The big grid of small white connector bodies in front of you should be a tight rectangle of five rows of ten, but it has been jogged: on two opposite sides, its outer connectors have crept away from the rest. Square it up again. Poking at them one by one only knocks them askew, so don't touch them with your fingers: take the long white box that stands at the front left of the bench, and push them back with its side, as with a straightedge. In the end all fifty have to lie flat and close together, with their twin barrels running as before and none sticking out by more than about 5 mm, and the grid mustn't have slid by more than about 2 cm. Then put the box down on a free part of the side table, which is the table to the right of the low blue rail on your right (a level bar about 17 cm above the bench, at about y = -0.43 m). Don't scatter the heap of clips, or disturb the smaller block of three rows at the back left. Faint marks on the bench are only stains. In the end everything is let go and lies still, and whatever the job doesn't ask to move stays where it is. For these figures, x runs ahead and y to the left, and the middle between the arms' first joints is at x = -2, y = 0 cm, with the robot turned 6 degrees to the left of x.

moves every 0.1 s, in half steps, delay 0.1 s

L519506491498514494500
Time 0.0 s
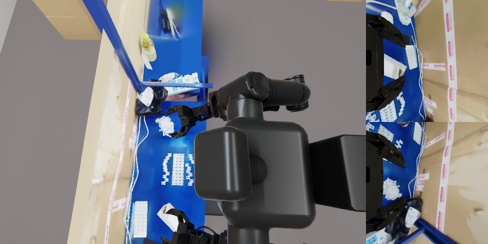C575 R476752313419558491488499599095e608680322 L473757199422561514519501598095e601680180

L541514481493526486500
L550518469489530483500e490456398
L548516471491532485500e483452397
L550518469489534485500
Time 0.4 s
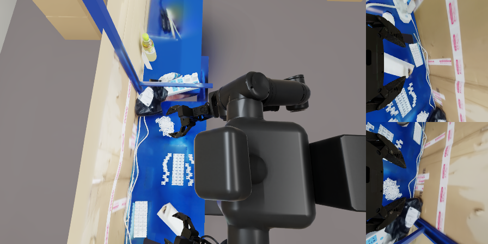C575 R476752313419558491488499599095e608680322 L482760196433569527540502592095e600674168

L552520469491532485500
L531512480493518490500
L525510480493516490500
L531510484495520490500
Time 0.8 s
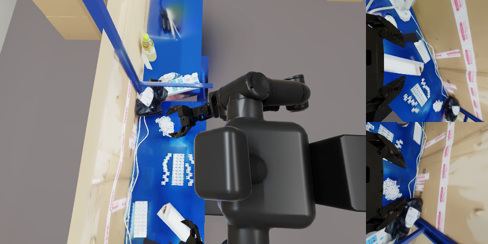C575 R476752313419558491488499599095e608680322 L489763192443575534554502584095e598668158

L529510480493518490500
L519508487496510494500
L513504491498510496500
L517508489498510494500
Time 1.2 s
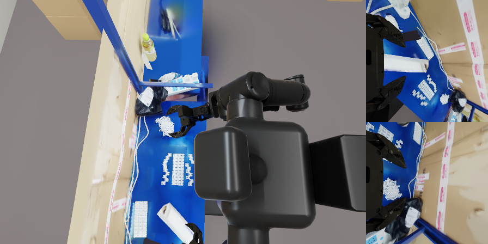C575 R476752313419558491488499599095e608680322 L494764190452579538563501577095e595665152

L515506487496510494500
L513506489496510496500
L513506491496508496500
L515506491498508494500
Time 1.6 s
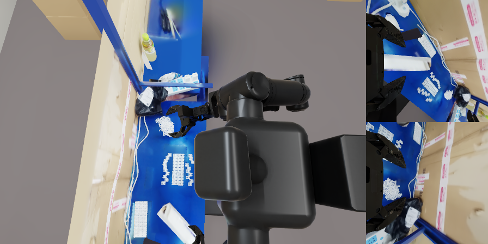C575 R476752313419558491488499599095e608680322 L497765188457581539568501573095e594663149

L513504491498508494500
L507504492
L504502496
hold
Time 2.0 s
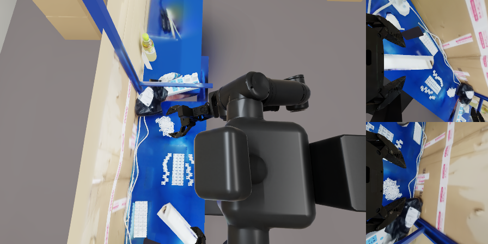C575 R476752313419558491488499599095e608680322 L498766188460583540570500571095e592662148

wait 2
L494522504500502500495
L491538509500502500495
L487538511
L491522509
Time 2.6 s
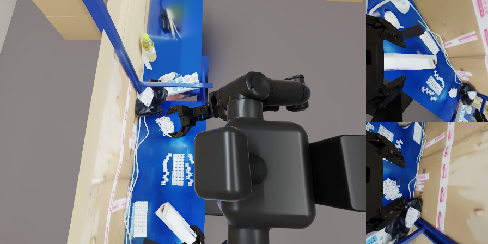C575 R476752313419558491488499599095e608680322 L497772188461583540571499570091e590665147

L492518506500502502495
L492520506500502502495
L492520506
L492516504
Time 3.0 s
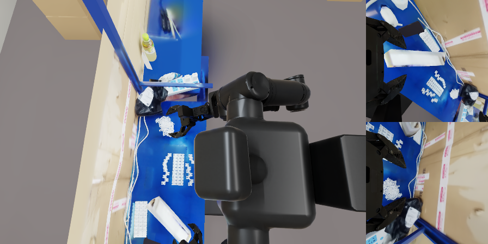C575 R476752313419558491488499599095e608680322 L496775190461582541572500570087e588669147

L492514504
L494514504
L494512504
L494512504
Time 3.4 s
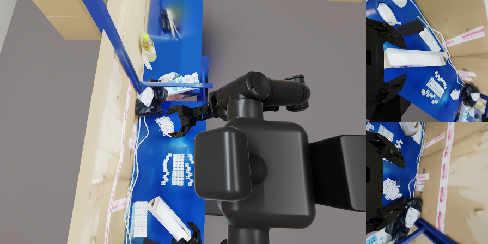C575 R476752313419558491488499599095e608680322 L495778190461582541572500570086e587671147

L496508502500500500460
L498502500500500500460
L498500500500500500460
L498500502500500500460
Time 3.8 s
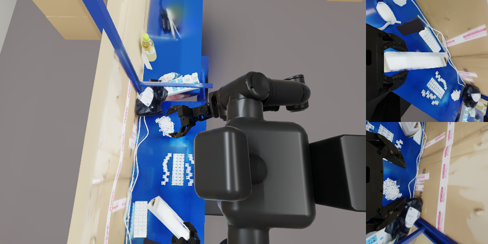C575 R476752313419558491488499599095e608680322 L495779191461582541572500570049e586672147

L498500502500500500460
L500502500500500500460
L502502500500500500460
L502502500500500500460
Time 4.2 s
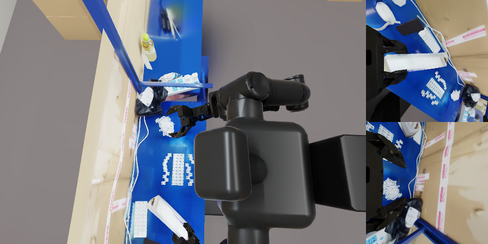C575 R476752313419558491488499599095e608680322 L494779191460582541572500570042e586672147

L502502500500500500460
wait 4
L502502500500500500540
L502502500500500500540
L500500500498500500540
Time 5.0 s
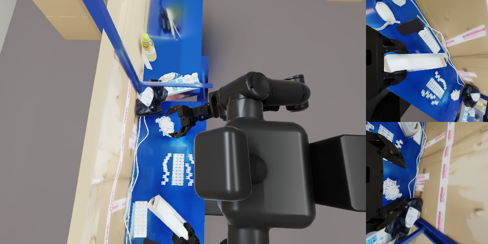C575 R476752313419558491488499599095e608680322 L495779191461582541572500570062e586673147

L496496502500500500524
L479496519500498500510
L462498530500494500500
L452494539502494502500
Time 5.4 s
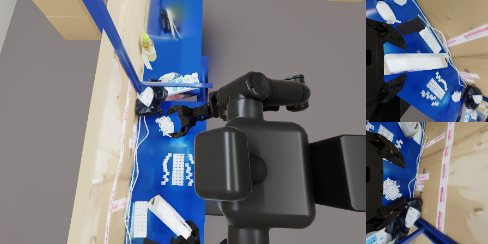C575 R476752313419558491488499599095e608680322 L492780193461583539570500571086e584675147

L458494533
L466494528500496502500
L479496517
L483496515
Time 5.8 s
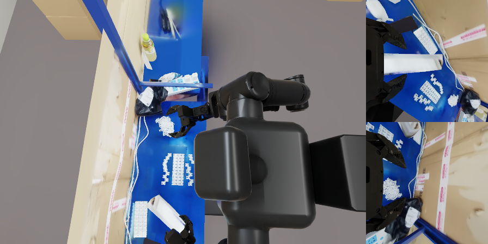C575 R476752313419558491488499599095e608680322 L486779198460583538568500573086e581681149

L483498511500498502500
L481496513
L485496513502498502500
L485496511
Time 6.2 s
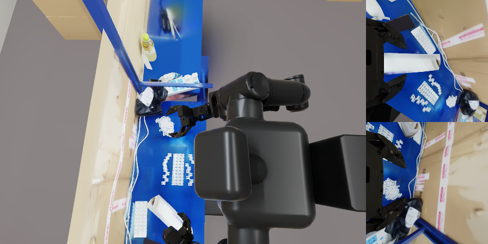C575 R476752313419558491488499599095e608680322 L484779200459583538568500574086e579684150

L485498511500496500500
L485498511
L489496511502498502460
L494498504500500502460
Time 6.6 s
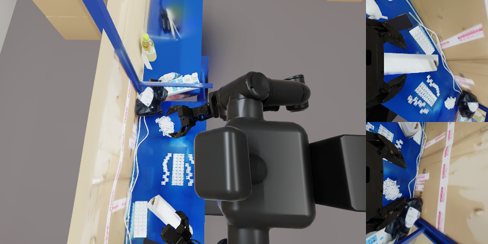C575 R476752313419558491488499599095e608680322 L482779202458583537567500575081e578686151

L498498502500500500460
L498498500500500500460
L496498500500500502460
L498498500500500500460
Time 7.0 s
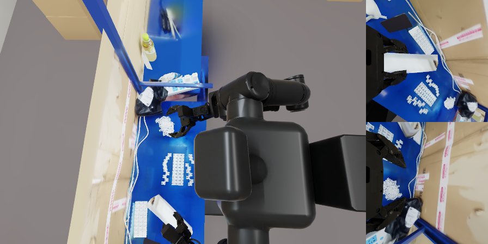C575 R476752313419558491488499599095e608680322 L482779202458583538567500575044e578686151

L498498498500500500460
L498500498500500500460
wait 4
L504476506500502500490
L509454511500504500490
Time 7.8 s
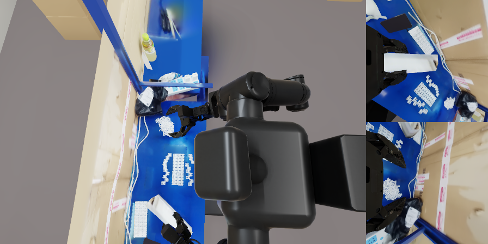C575 R476752313419558491488499599095e608680322 L482778202459583537567500574044e578685150

L524462537500514502490
L539486554500524500490
L546498557502526498490
L544496557502524500490
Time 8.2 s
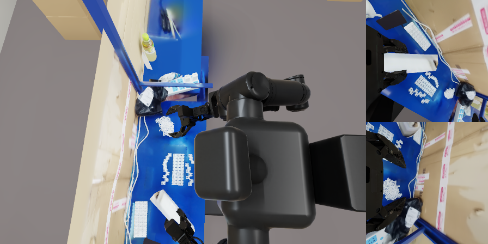C575 R476752313419558491488499599095e608680322 L487773209463583542575500566044e578682147

L548498559500526500490
L548498559502524500490
L544496557502526500490
L546496561500528500490
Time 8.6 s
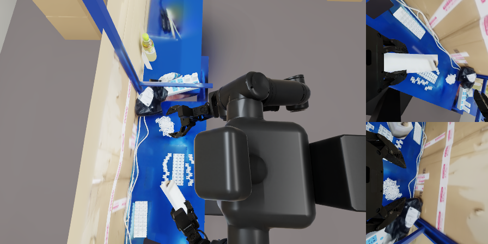C575 R476752313419558491488499599095e608680322 L497773221472583548586500550044e573681143

L537496554500524500490
L540494556502524500490
L542496557502528500490
L535496550502524500490
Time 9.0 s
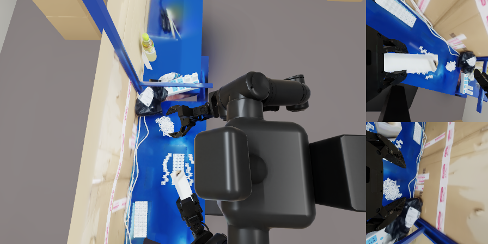C575 R476752313419558491488499599095e608680322 L504773230480583552593500536044e568682141

L533496550502524502490
L542496557502530500490
L533496544502524500490
L527498542500524502490
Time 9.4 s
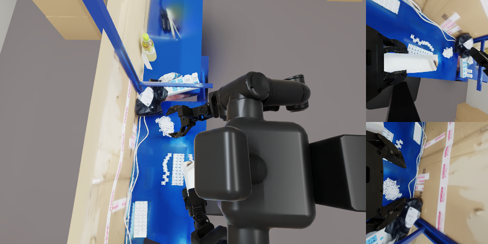C575 R476752313419558491488499599095e608680322 L513772241491583556599500516044e561686142

L539500552500530500490
L529496546502520500490
L523500541502516500490
L529506542502516500490
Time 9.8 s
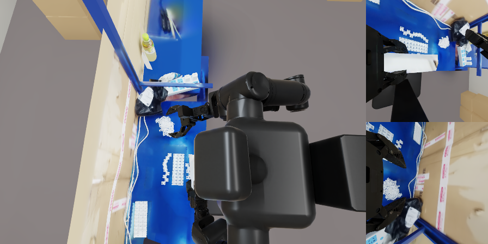C575 R476752313419558491488499599095e608680322 L518773248500583556600500501044e557691144

L529504542502514500490
L522502533502510500490
L516504527
L513506523
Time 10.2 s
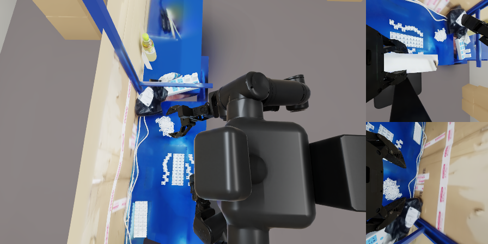C575 R476752313419558491488499599095e608680322 L523774255504583556600500492044e555695148

L513506519
L509506517
L509504515
L509504515
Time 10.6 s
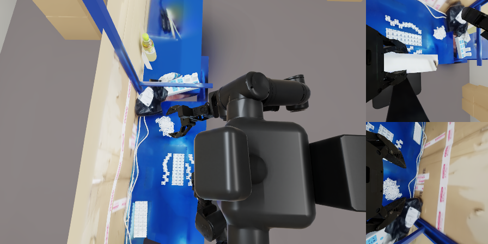C575 R476752313419558491488499599095e608680322 L526776258505583556600500492044e556697150

L509504515
L509504515
L505500510
L500498506
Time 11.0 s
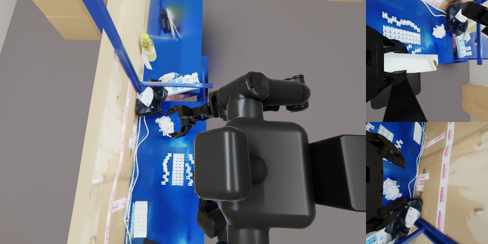C575 R476752313419558491488499599095e608680322 L527777259505583556600500492044e557698152

L500498504
L500498504
L500498504
L500498504
L500498504
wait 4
L498506506
L497514510
L484512507
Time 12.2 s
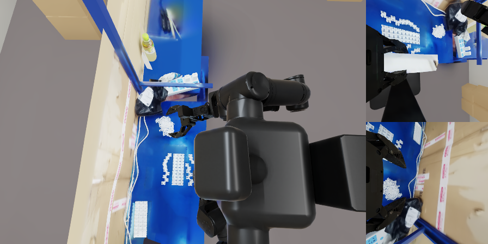C575 R476752313419558491488499599095e608680322 L527778261505582557600500492044e557698152

L476504502
L470500500
L470500500
L468500502
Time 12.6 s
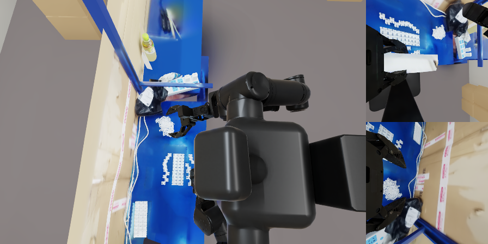C575 R476752313419558491488499599095e608680322 L523779261505582556600500492044e554700154

L468500502
L468500500
L470502500
L470500500
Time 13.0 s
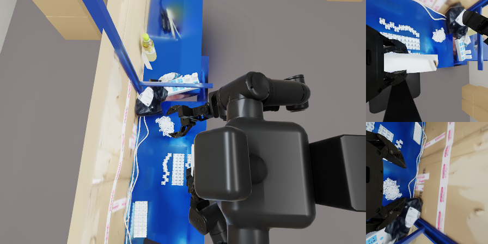C575 R476752313419558491488499599095e608680322 L517779262505582556600500492044e552702155

L470500500
L476500500
L482500499
L490500501
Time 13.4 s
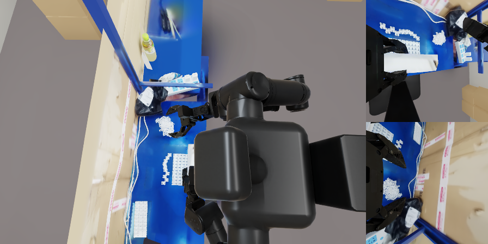C575 R476752313419558491488499599095e608680322 L513779262505582556600500492044e550702156

L494500500
L500500500
L504500498
L510500497
L516500497
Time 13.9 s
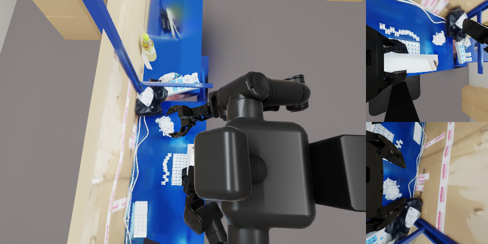C575 R476752313419558491488499599095e608680322 L513779262504582557600500492044e550703156

L502478498
L486456499
L452466503
L432488502500498502490
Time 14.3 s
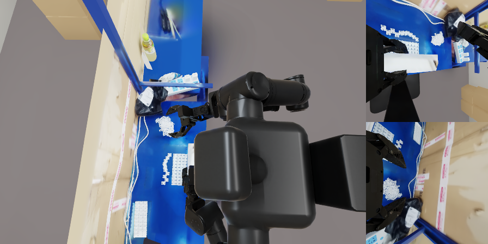C575 R476752313419558491488499599095e608680322 L512773262505582557600499492044e548703157

L418496501
L420496503500496500490
L418496503
L418496503498496502490
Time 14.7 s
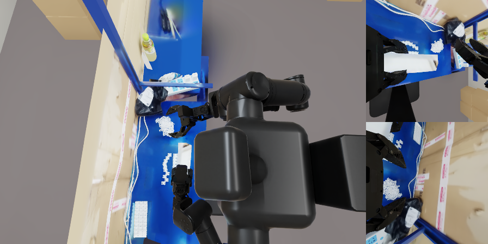C575 R476752313419558491488499599095e608680322 L497773263505582557600499494044e541706160

L418496503
L420496503500496502490
L418496501
L424502503500496500490
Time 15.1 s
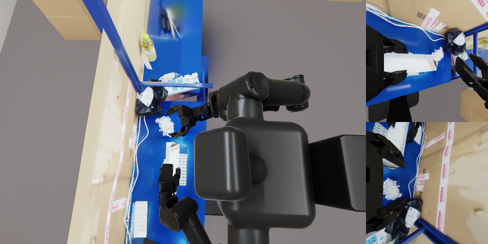C575 R476752313419558491488499599095e608680322 L484773264503583556600500495044e533708164

L430504502
L444504502
L456502501
L466506500
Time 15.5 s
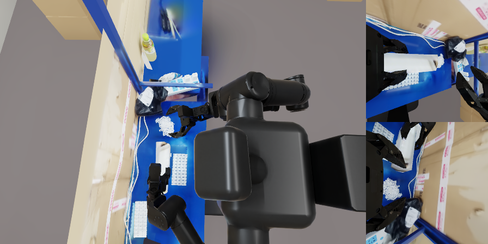C575 R476752313419558491488499599095e608680322 L472774265502583556600499497044e526708168

L472508500
L476508500
L480504499
L482504499
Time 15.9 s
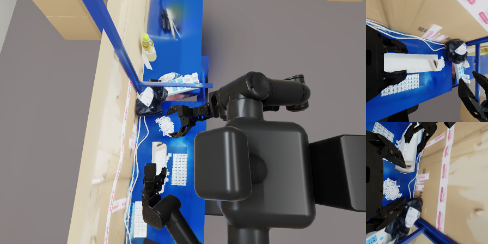C575 R476752313419558491488499599095e608680322 L467776265502583556600500497044e523708170

L484504499
L484504499
L484504501
L488500501
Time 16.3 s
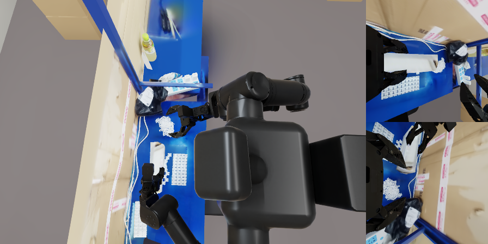C575 R476752313419558491488499599095e608680322 L464777265502583556600500497044e522708171

L494498500
L496498498
hold
hold
hold
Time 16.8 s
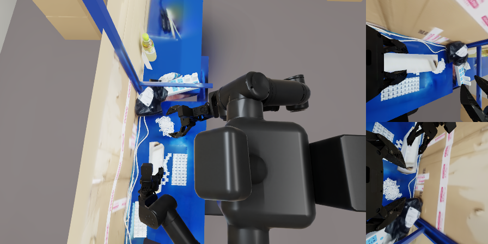C575 R476752313419558491488499599095e608680322 L464777265502583556600500497044e522709171

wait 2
L502508500500498500490
L504514500
L516512501
L522504501
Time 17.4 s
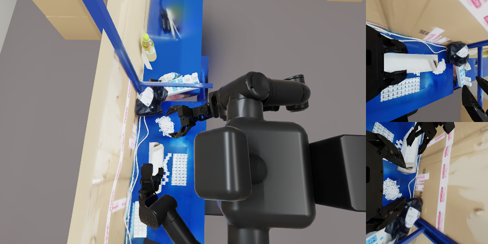C575 R476752313419558491488499599095e608680322 L464779265501583556600500498044e523709171

L526502498
L526502496
L528502498
L528502498
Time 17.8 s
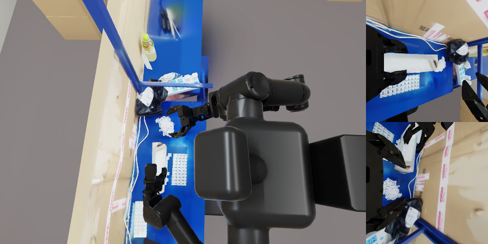C575 R476752313419558491488499599095e608680322 L469778265501582557600500498044e526709170

L528504498
L526504496
L526502498
L526502496
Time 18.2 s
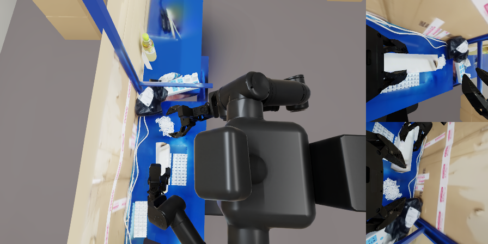C575 R476752313419558491488499599095e608680322 L473778264501583556600500498044e529709169

L522502499
L516502497
L510502499
L506502500
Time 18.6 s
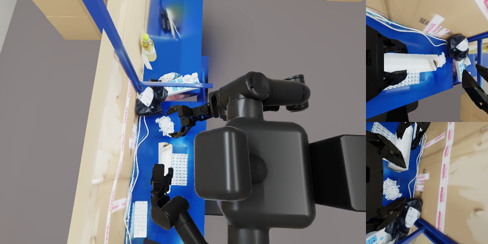C575 R476752313419558491488499599095e608680322 L476778264502582557600500498044e530709168

L500502498
L496502498
L488502501
L484500501
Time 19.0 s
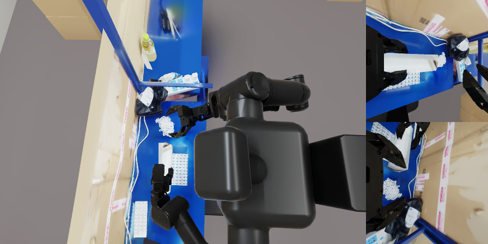C575 R476752313419558491488499599095e608680322 L476779264502583556600499498044e530709168

L484498503
L486500503
L486500503
L486502501
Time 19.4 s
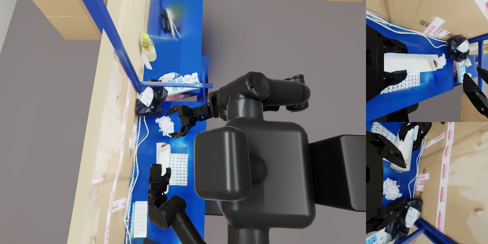C575 R476752313419558491488499599095e608680322 L473779264502583556600499498044e528709169

L490500501
L496500500
hold
hold
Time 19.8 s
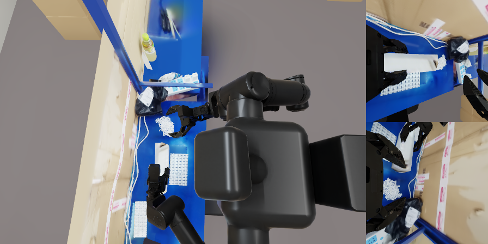C575 R476752313419558491488499599095e607681323 L471779264502583556600500498044e527709169

hold
R485508483502486496500 L500500502500500500540
R472514464504474494500 L500500500500500502540
R457508459504468496500e439540582 L500498500500500502540
R457512459504468494500e429540585 L502498498500500500530
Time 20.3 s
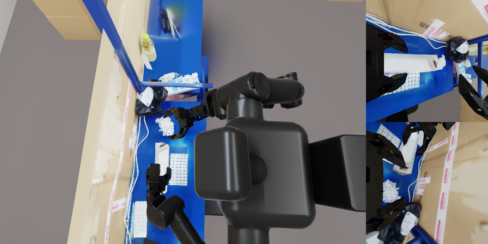C575 R472755306424562480474499597095e601686330 L471779265501582557600500498079e527709169

R459512458506466494500 L501474488500500500516
R463510452504466496500 L499450478500500500508
R471510452506468496500 L492442470
R477514449506468494500 L488448465
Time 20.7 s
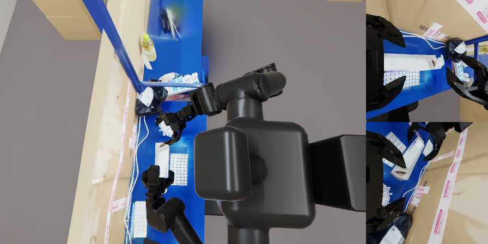C575 R467758297434567465452498588095e587692343 L471771261502582557600499498095e527707166

R484512445504466496500 L477458457
R491510446506468496500 L469468452
R501512448506468496500 L463476446
R501508446504466498500 L462482444498498502500
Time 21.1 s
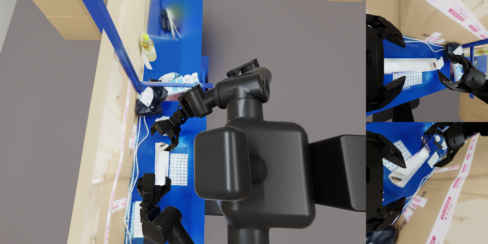C575 R466761285447570453433499574095e573696350 L466764252502582557600499497095e526704160

R507512447506466496500 L460484442
R507512449506468496500 L464484444496500500500
R500504470502482500500 L476490463
R499502484504482500500 L483494479
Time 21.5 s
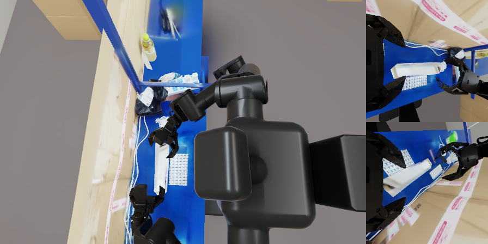C575 R467763276459573445420500560095e563697354 L460761243501583555600500498095e524701155

R507506482504472498500 L489496483
R501504482504468500500 L485494477496500500500
R501506484506468500500 L487494479
R501504484506466500500 L485494479
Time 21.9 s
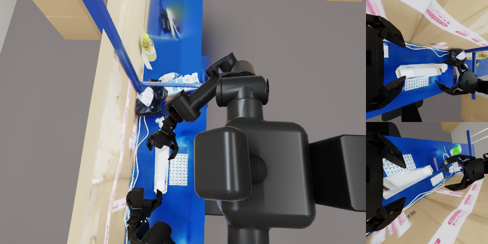C575 R469764272472575440410500543095e554696357 L458760239502584554600499498095e523699154

R499504482504466500500 L487494477498498502500
R494502492504482502500 L489496485
R496502492504486502500 L493498488
R503504488502480500500 L493498486
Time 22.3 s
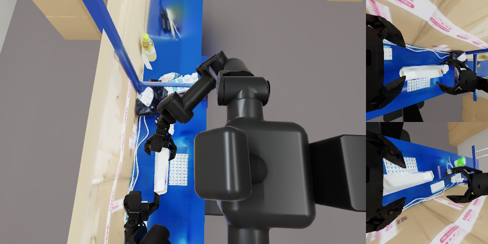C575 R470765268485576437403500523095e544696359 L456759236501584554600500498095e522698152

R501504488502480500500 L493498484498500500500
R499504492504482500500 L493498486
R501502488502480500500 L491496487
R499500486502480502500 L491496485498500500500
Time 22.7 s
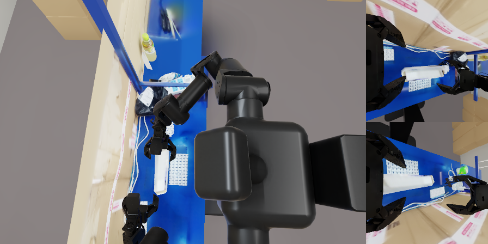C575 R471766266494577437401501511095e539695359 L454758234501585553600500498095e522697151

R497502490502486502500 L493498488
R498500494 L496498494
hold
hold
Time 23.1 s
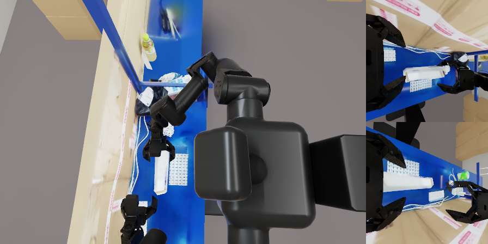C575 R471766264498578437400500503095e535696358 L453758232501585553600500498095e522697151

hold
R499520490
R497536484
R499538484
R497520490
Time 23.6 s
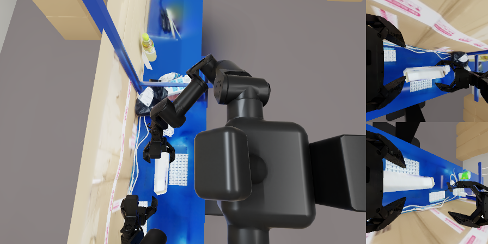C575 R471771262498578437400500502095e535697356 L453758232501585553600500498095e522697151

R499516492500500500492
R497518490500500500492
R499520490500500498493
R497516492
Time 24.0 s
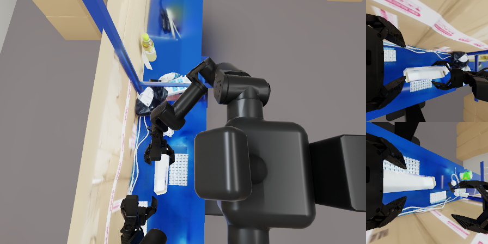C575 R471775261499578437400501502088e534699354 L453758232501585553600500498095e522697151

R498514494
R498514494
R498514494
R498512494
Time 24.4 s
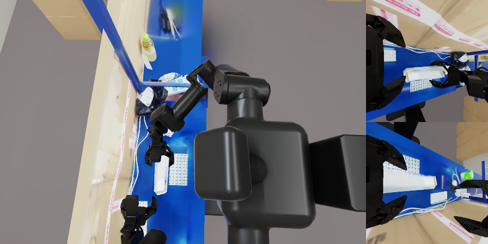C575 R471778260499578437400501502087e534700352 L453758232501585553600500498095e522697151

R500506496500500502460
R500500498500500502460
R500500498500500500460
R500500500500500500460
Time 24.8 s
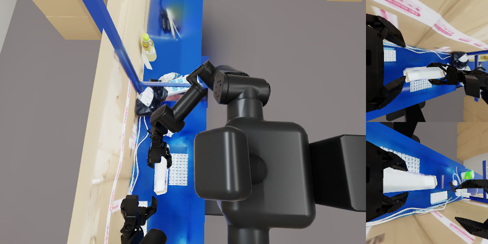C575 R470778259499578437400500502050e534700352 L453758232501585553600500498095e522697151

R500500500500500500460
R502502500500502500460
R502502502500502500460
R502502502500500498460
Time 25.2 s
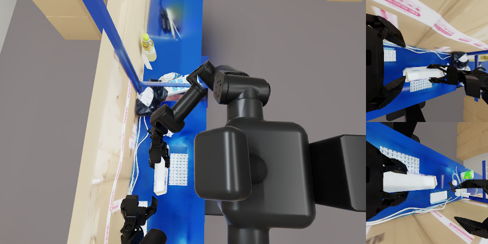C575 R470778259498578437400499503045e534700352 L453758232501585553600500498095e522697151

hold
hold
hold
hold
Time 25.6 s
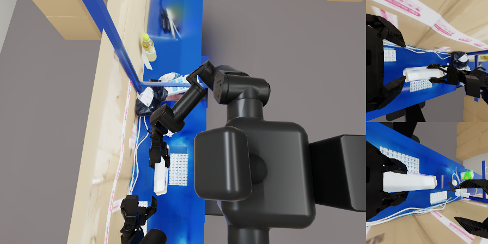C575 R470778259499578437400500502045e534699353 L453758232501585553600500498095e522697151

R502460506
R505420510
R508398536
R520404565498502504490
R527416584
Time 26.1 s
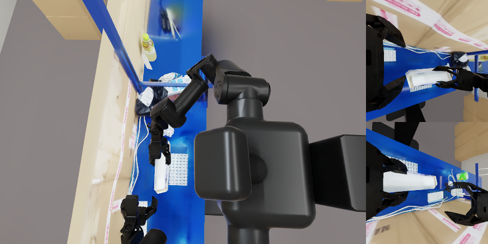C575 R473764264499577437400501503045e536695359 L453758232501585553600500498095e522697151

R533420584502502502490
R534420588
R534420588502502502490
R534422588
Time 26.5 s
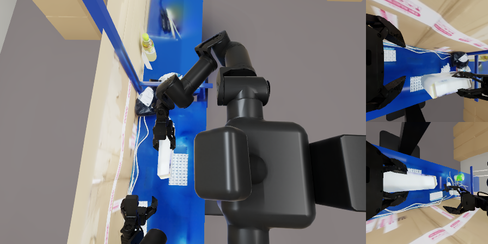C575 R480745283497577437400501506045e546676375 L453758232501585553600500498095e522697151

R533432584502502502490
R526460554
R538458556e576476497
R544434567500500498490e624518472
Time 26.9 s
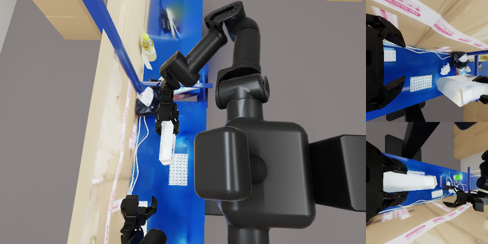C575 R485733297496578438400500505045e558658381 L453758232501585553600500498095e522697151

R538428590500512500490e647526453
R534434596498518500490
R523452583498522502490
R515470573500524502490
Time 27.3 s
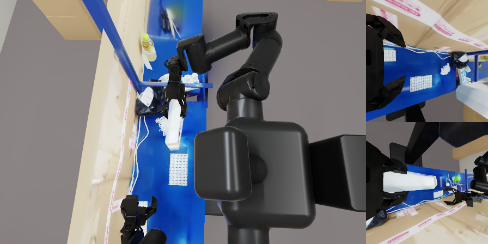C575 R492720315491578438401501516045e580662373 L453758232501585553600500498095e522697151

R516476565500520502490
R509482546500514502490
R509488550500518500490
R512490561500524500490
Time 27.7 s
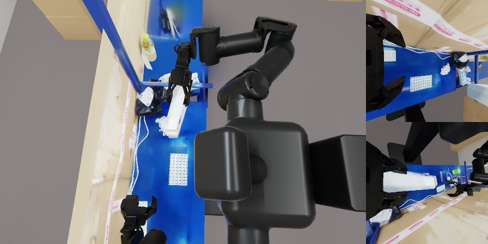C575 R494717326483578440404501528045e591663365 L453758232501585553600500498095e522697151

R510492567500528502490
R510496565500530502490
R510502567500532502490
R507502554500526502490
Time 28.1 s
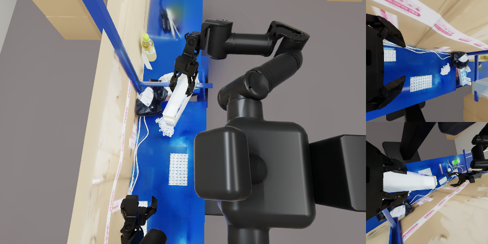C575 R497716341470578445412500548045e599664357 L453758232501585553600500498095e522697151

R505504554500526502490
R506506564500532500490
R505504552500526500490
R505504550500524502490
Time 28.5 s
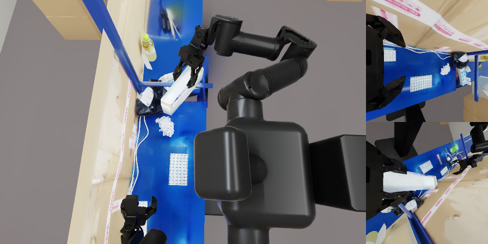C575 R498718352461578452423501564045e603665351 L453758232501585553600500498095e522697151

R506506562500530502490
R505504552500526502490
R503502550500524502490
R504504562500530502490
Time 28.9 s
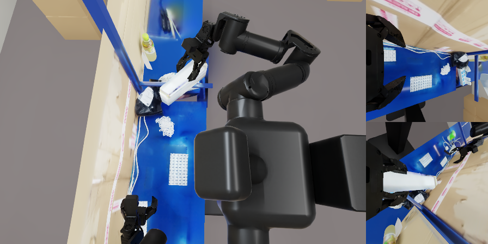C575 R500720363452578460437501577045e605666347 L453758232501585553600500498095e522697151

R503502552502524502490
R503502550500524502490
R504504564500532502490
R503502552502524502490
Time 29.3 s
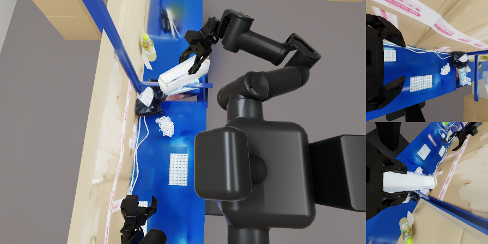C575 R501722376445578472455501589045e606668345 L453758232501585553600500498095e522697151

R503500548502524502490
R504504564500530502490
R503502550500524502490
R499504550500524502490
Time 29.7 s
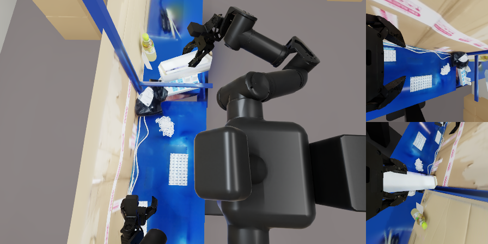C575 R503723387441579482472501596045e605671344 L453758232501585553600500498095e522697151

R500506562500530502490
R499504552502524502490e492508503
R495506550502522504490e490510507
R496514562502526502490
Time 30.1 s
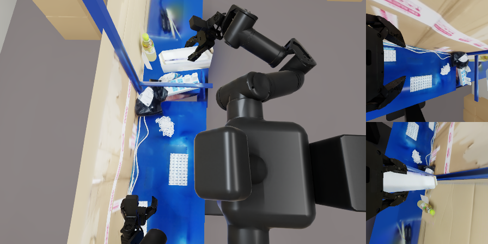C575 R504726398438578495491500600045e603674344 L453758232501585553600500498095e522697151

R495514554500524502490
R489516551500522502490
R488522559500526502490
R486520557502524502490
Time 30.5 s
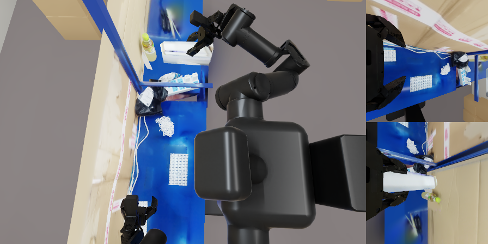C575 R505731411439579507512500599045e599678346 L453758232501585553600500498095e522697151

R483524555502522504490
R482530557500522504490
R482534559500524502490
R480518539502514502490
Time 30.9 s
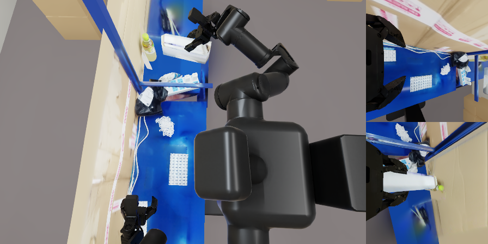C575 R504739423441579518529500596045e592684348 L453758232501585553600500498095e522697151

R478520535500512504490
R479532549502518502490
R477538554502520502490
R476524536500512504490
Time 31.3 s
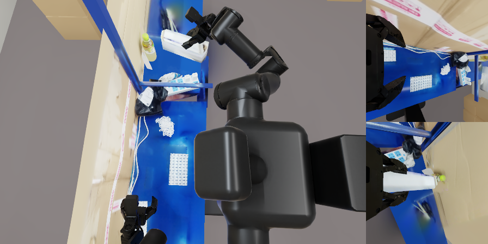C575 R501746431444579526541500591045e585689350 L453758232501585553600500498095e522697151

R476526538500512502490
R477534550502518502490
R473540552502518504490
R476524536500512504490
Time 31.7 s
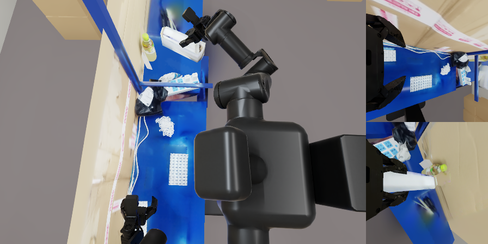C575 R499755440447578532551500586045e577693352 L453758232501585553600500498095e522697151

R480532527500510502490
R482546531502510502490
R484558527500510502490
R485538521500506502490
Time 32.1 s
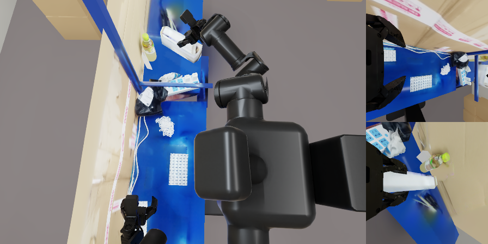C575 R497765446450579536558500582045e570696353 L453758232501585553600500498095e522697151

R487530511
R490528507
R494530502
R494524502
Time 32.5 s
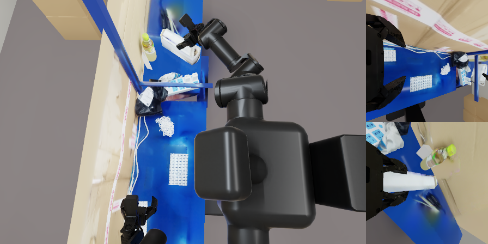C575 R496772447450578536558500581045e566697353 L453758232501585553600500498095e522697151

R494520502
R492514503
R492510503
R492508503
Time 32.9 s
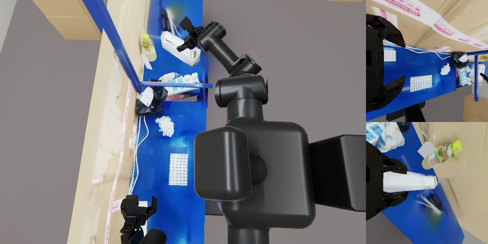C575 R496776447450579536559500581045e565697353 L453758232501585553600500498095e522697151

R494508502
R494510502
R494506502
R494500502
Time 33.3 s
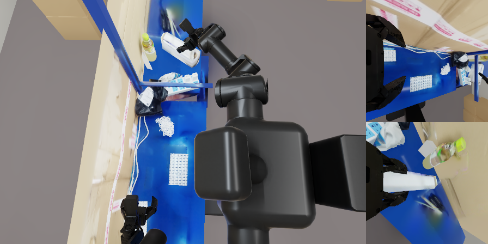C575 R496779447449578536559500581045e564698353 L453758232501585553600500498095e522697151

R494496502
R494496502
R496496502
R496496502
R496496502
R496496502
R496498502
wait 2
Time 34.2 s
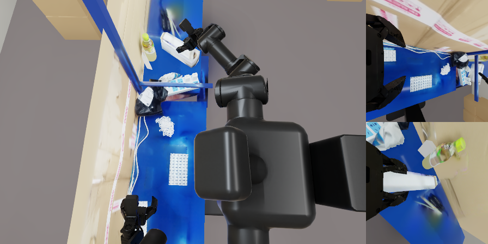C575 R495779447449578536558500581045e563698353 L453758232501585553600500498095e522697151

hold
hold
R500498500502500500540
R500498500502500500540
R500498498500500500540
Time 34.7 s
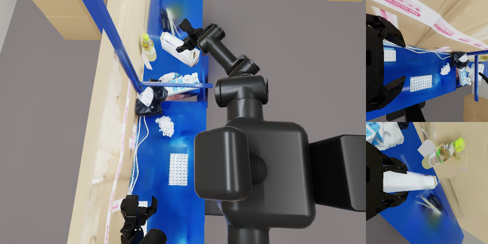C575 R495778447449578537558500581065e563698353 L453758232501585553600500498095e522697151

R504500498498502500529
R510476493500500500516
R515452487500500500508
R523440485
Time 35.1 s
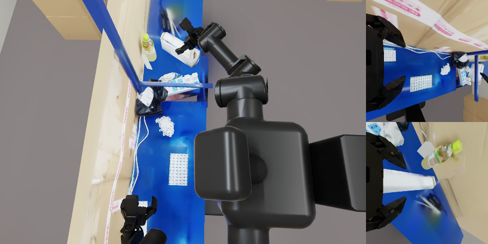C575 R496774446449578537559500581095e566697352 L453758232501585553600500498095e522697151

R525438484
R529432480
R533426478
R523454487
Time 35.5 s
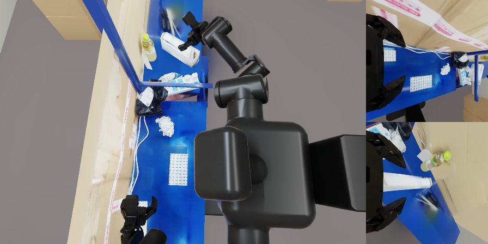C575 R501759443449578537559500581095e573696350 L453758232501585553600500498095e522697151

R510486495
R504504496
R502504496
R502502496
R502502496
hold
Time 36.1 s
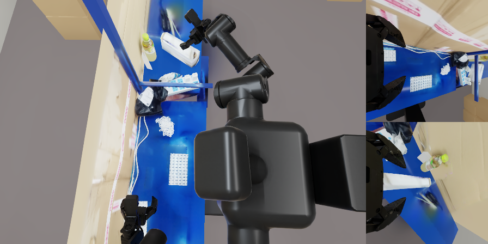C575 R502757442449578537559500581095e576696349 L453758232501585553600500498095e522697151

hold
hold
hold
hold
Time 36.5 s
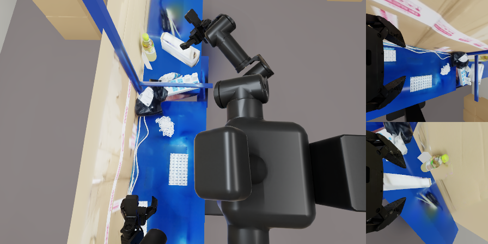C575 R503758442449578537559500581095e576696349 L453758232501585553600500498095e522697151

hold
hold
hold
hold
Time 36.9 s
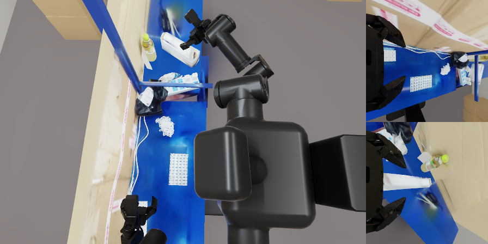C575 R503758442449578537559500581095e576696349 L453758232501585553600500498095e522697151

hold
hold
hold
hold
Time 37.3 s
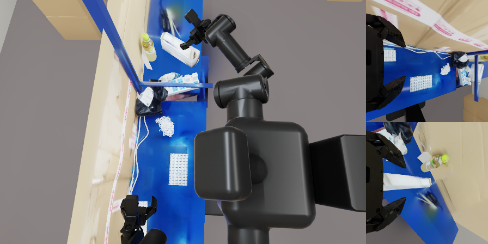C575 R503758442449578537559500581095e576696349 L453758232501585553600500498095e522697151

done
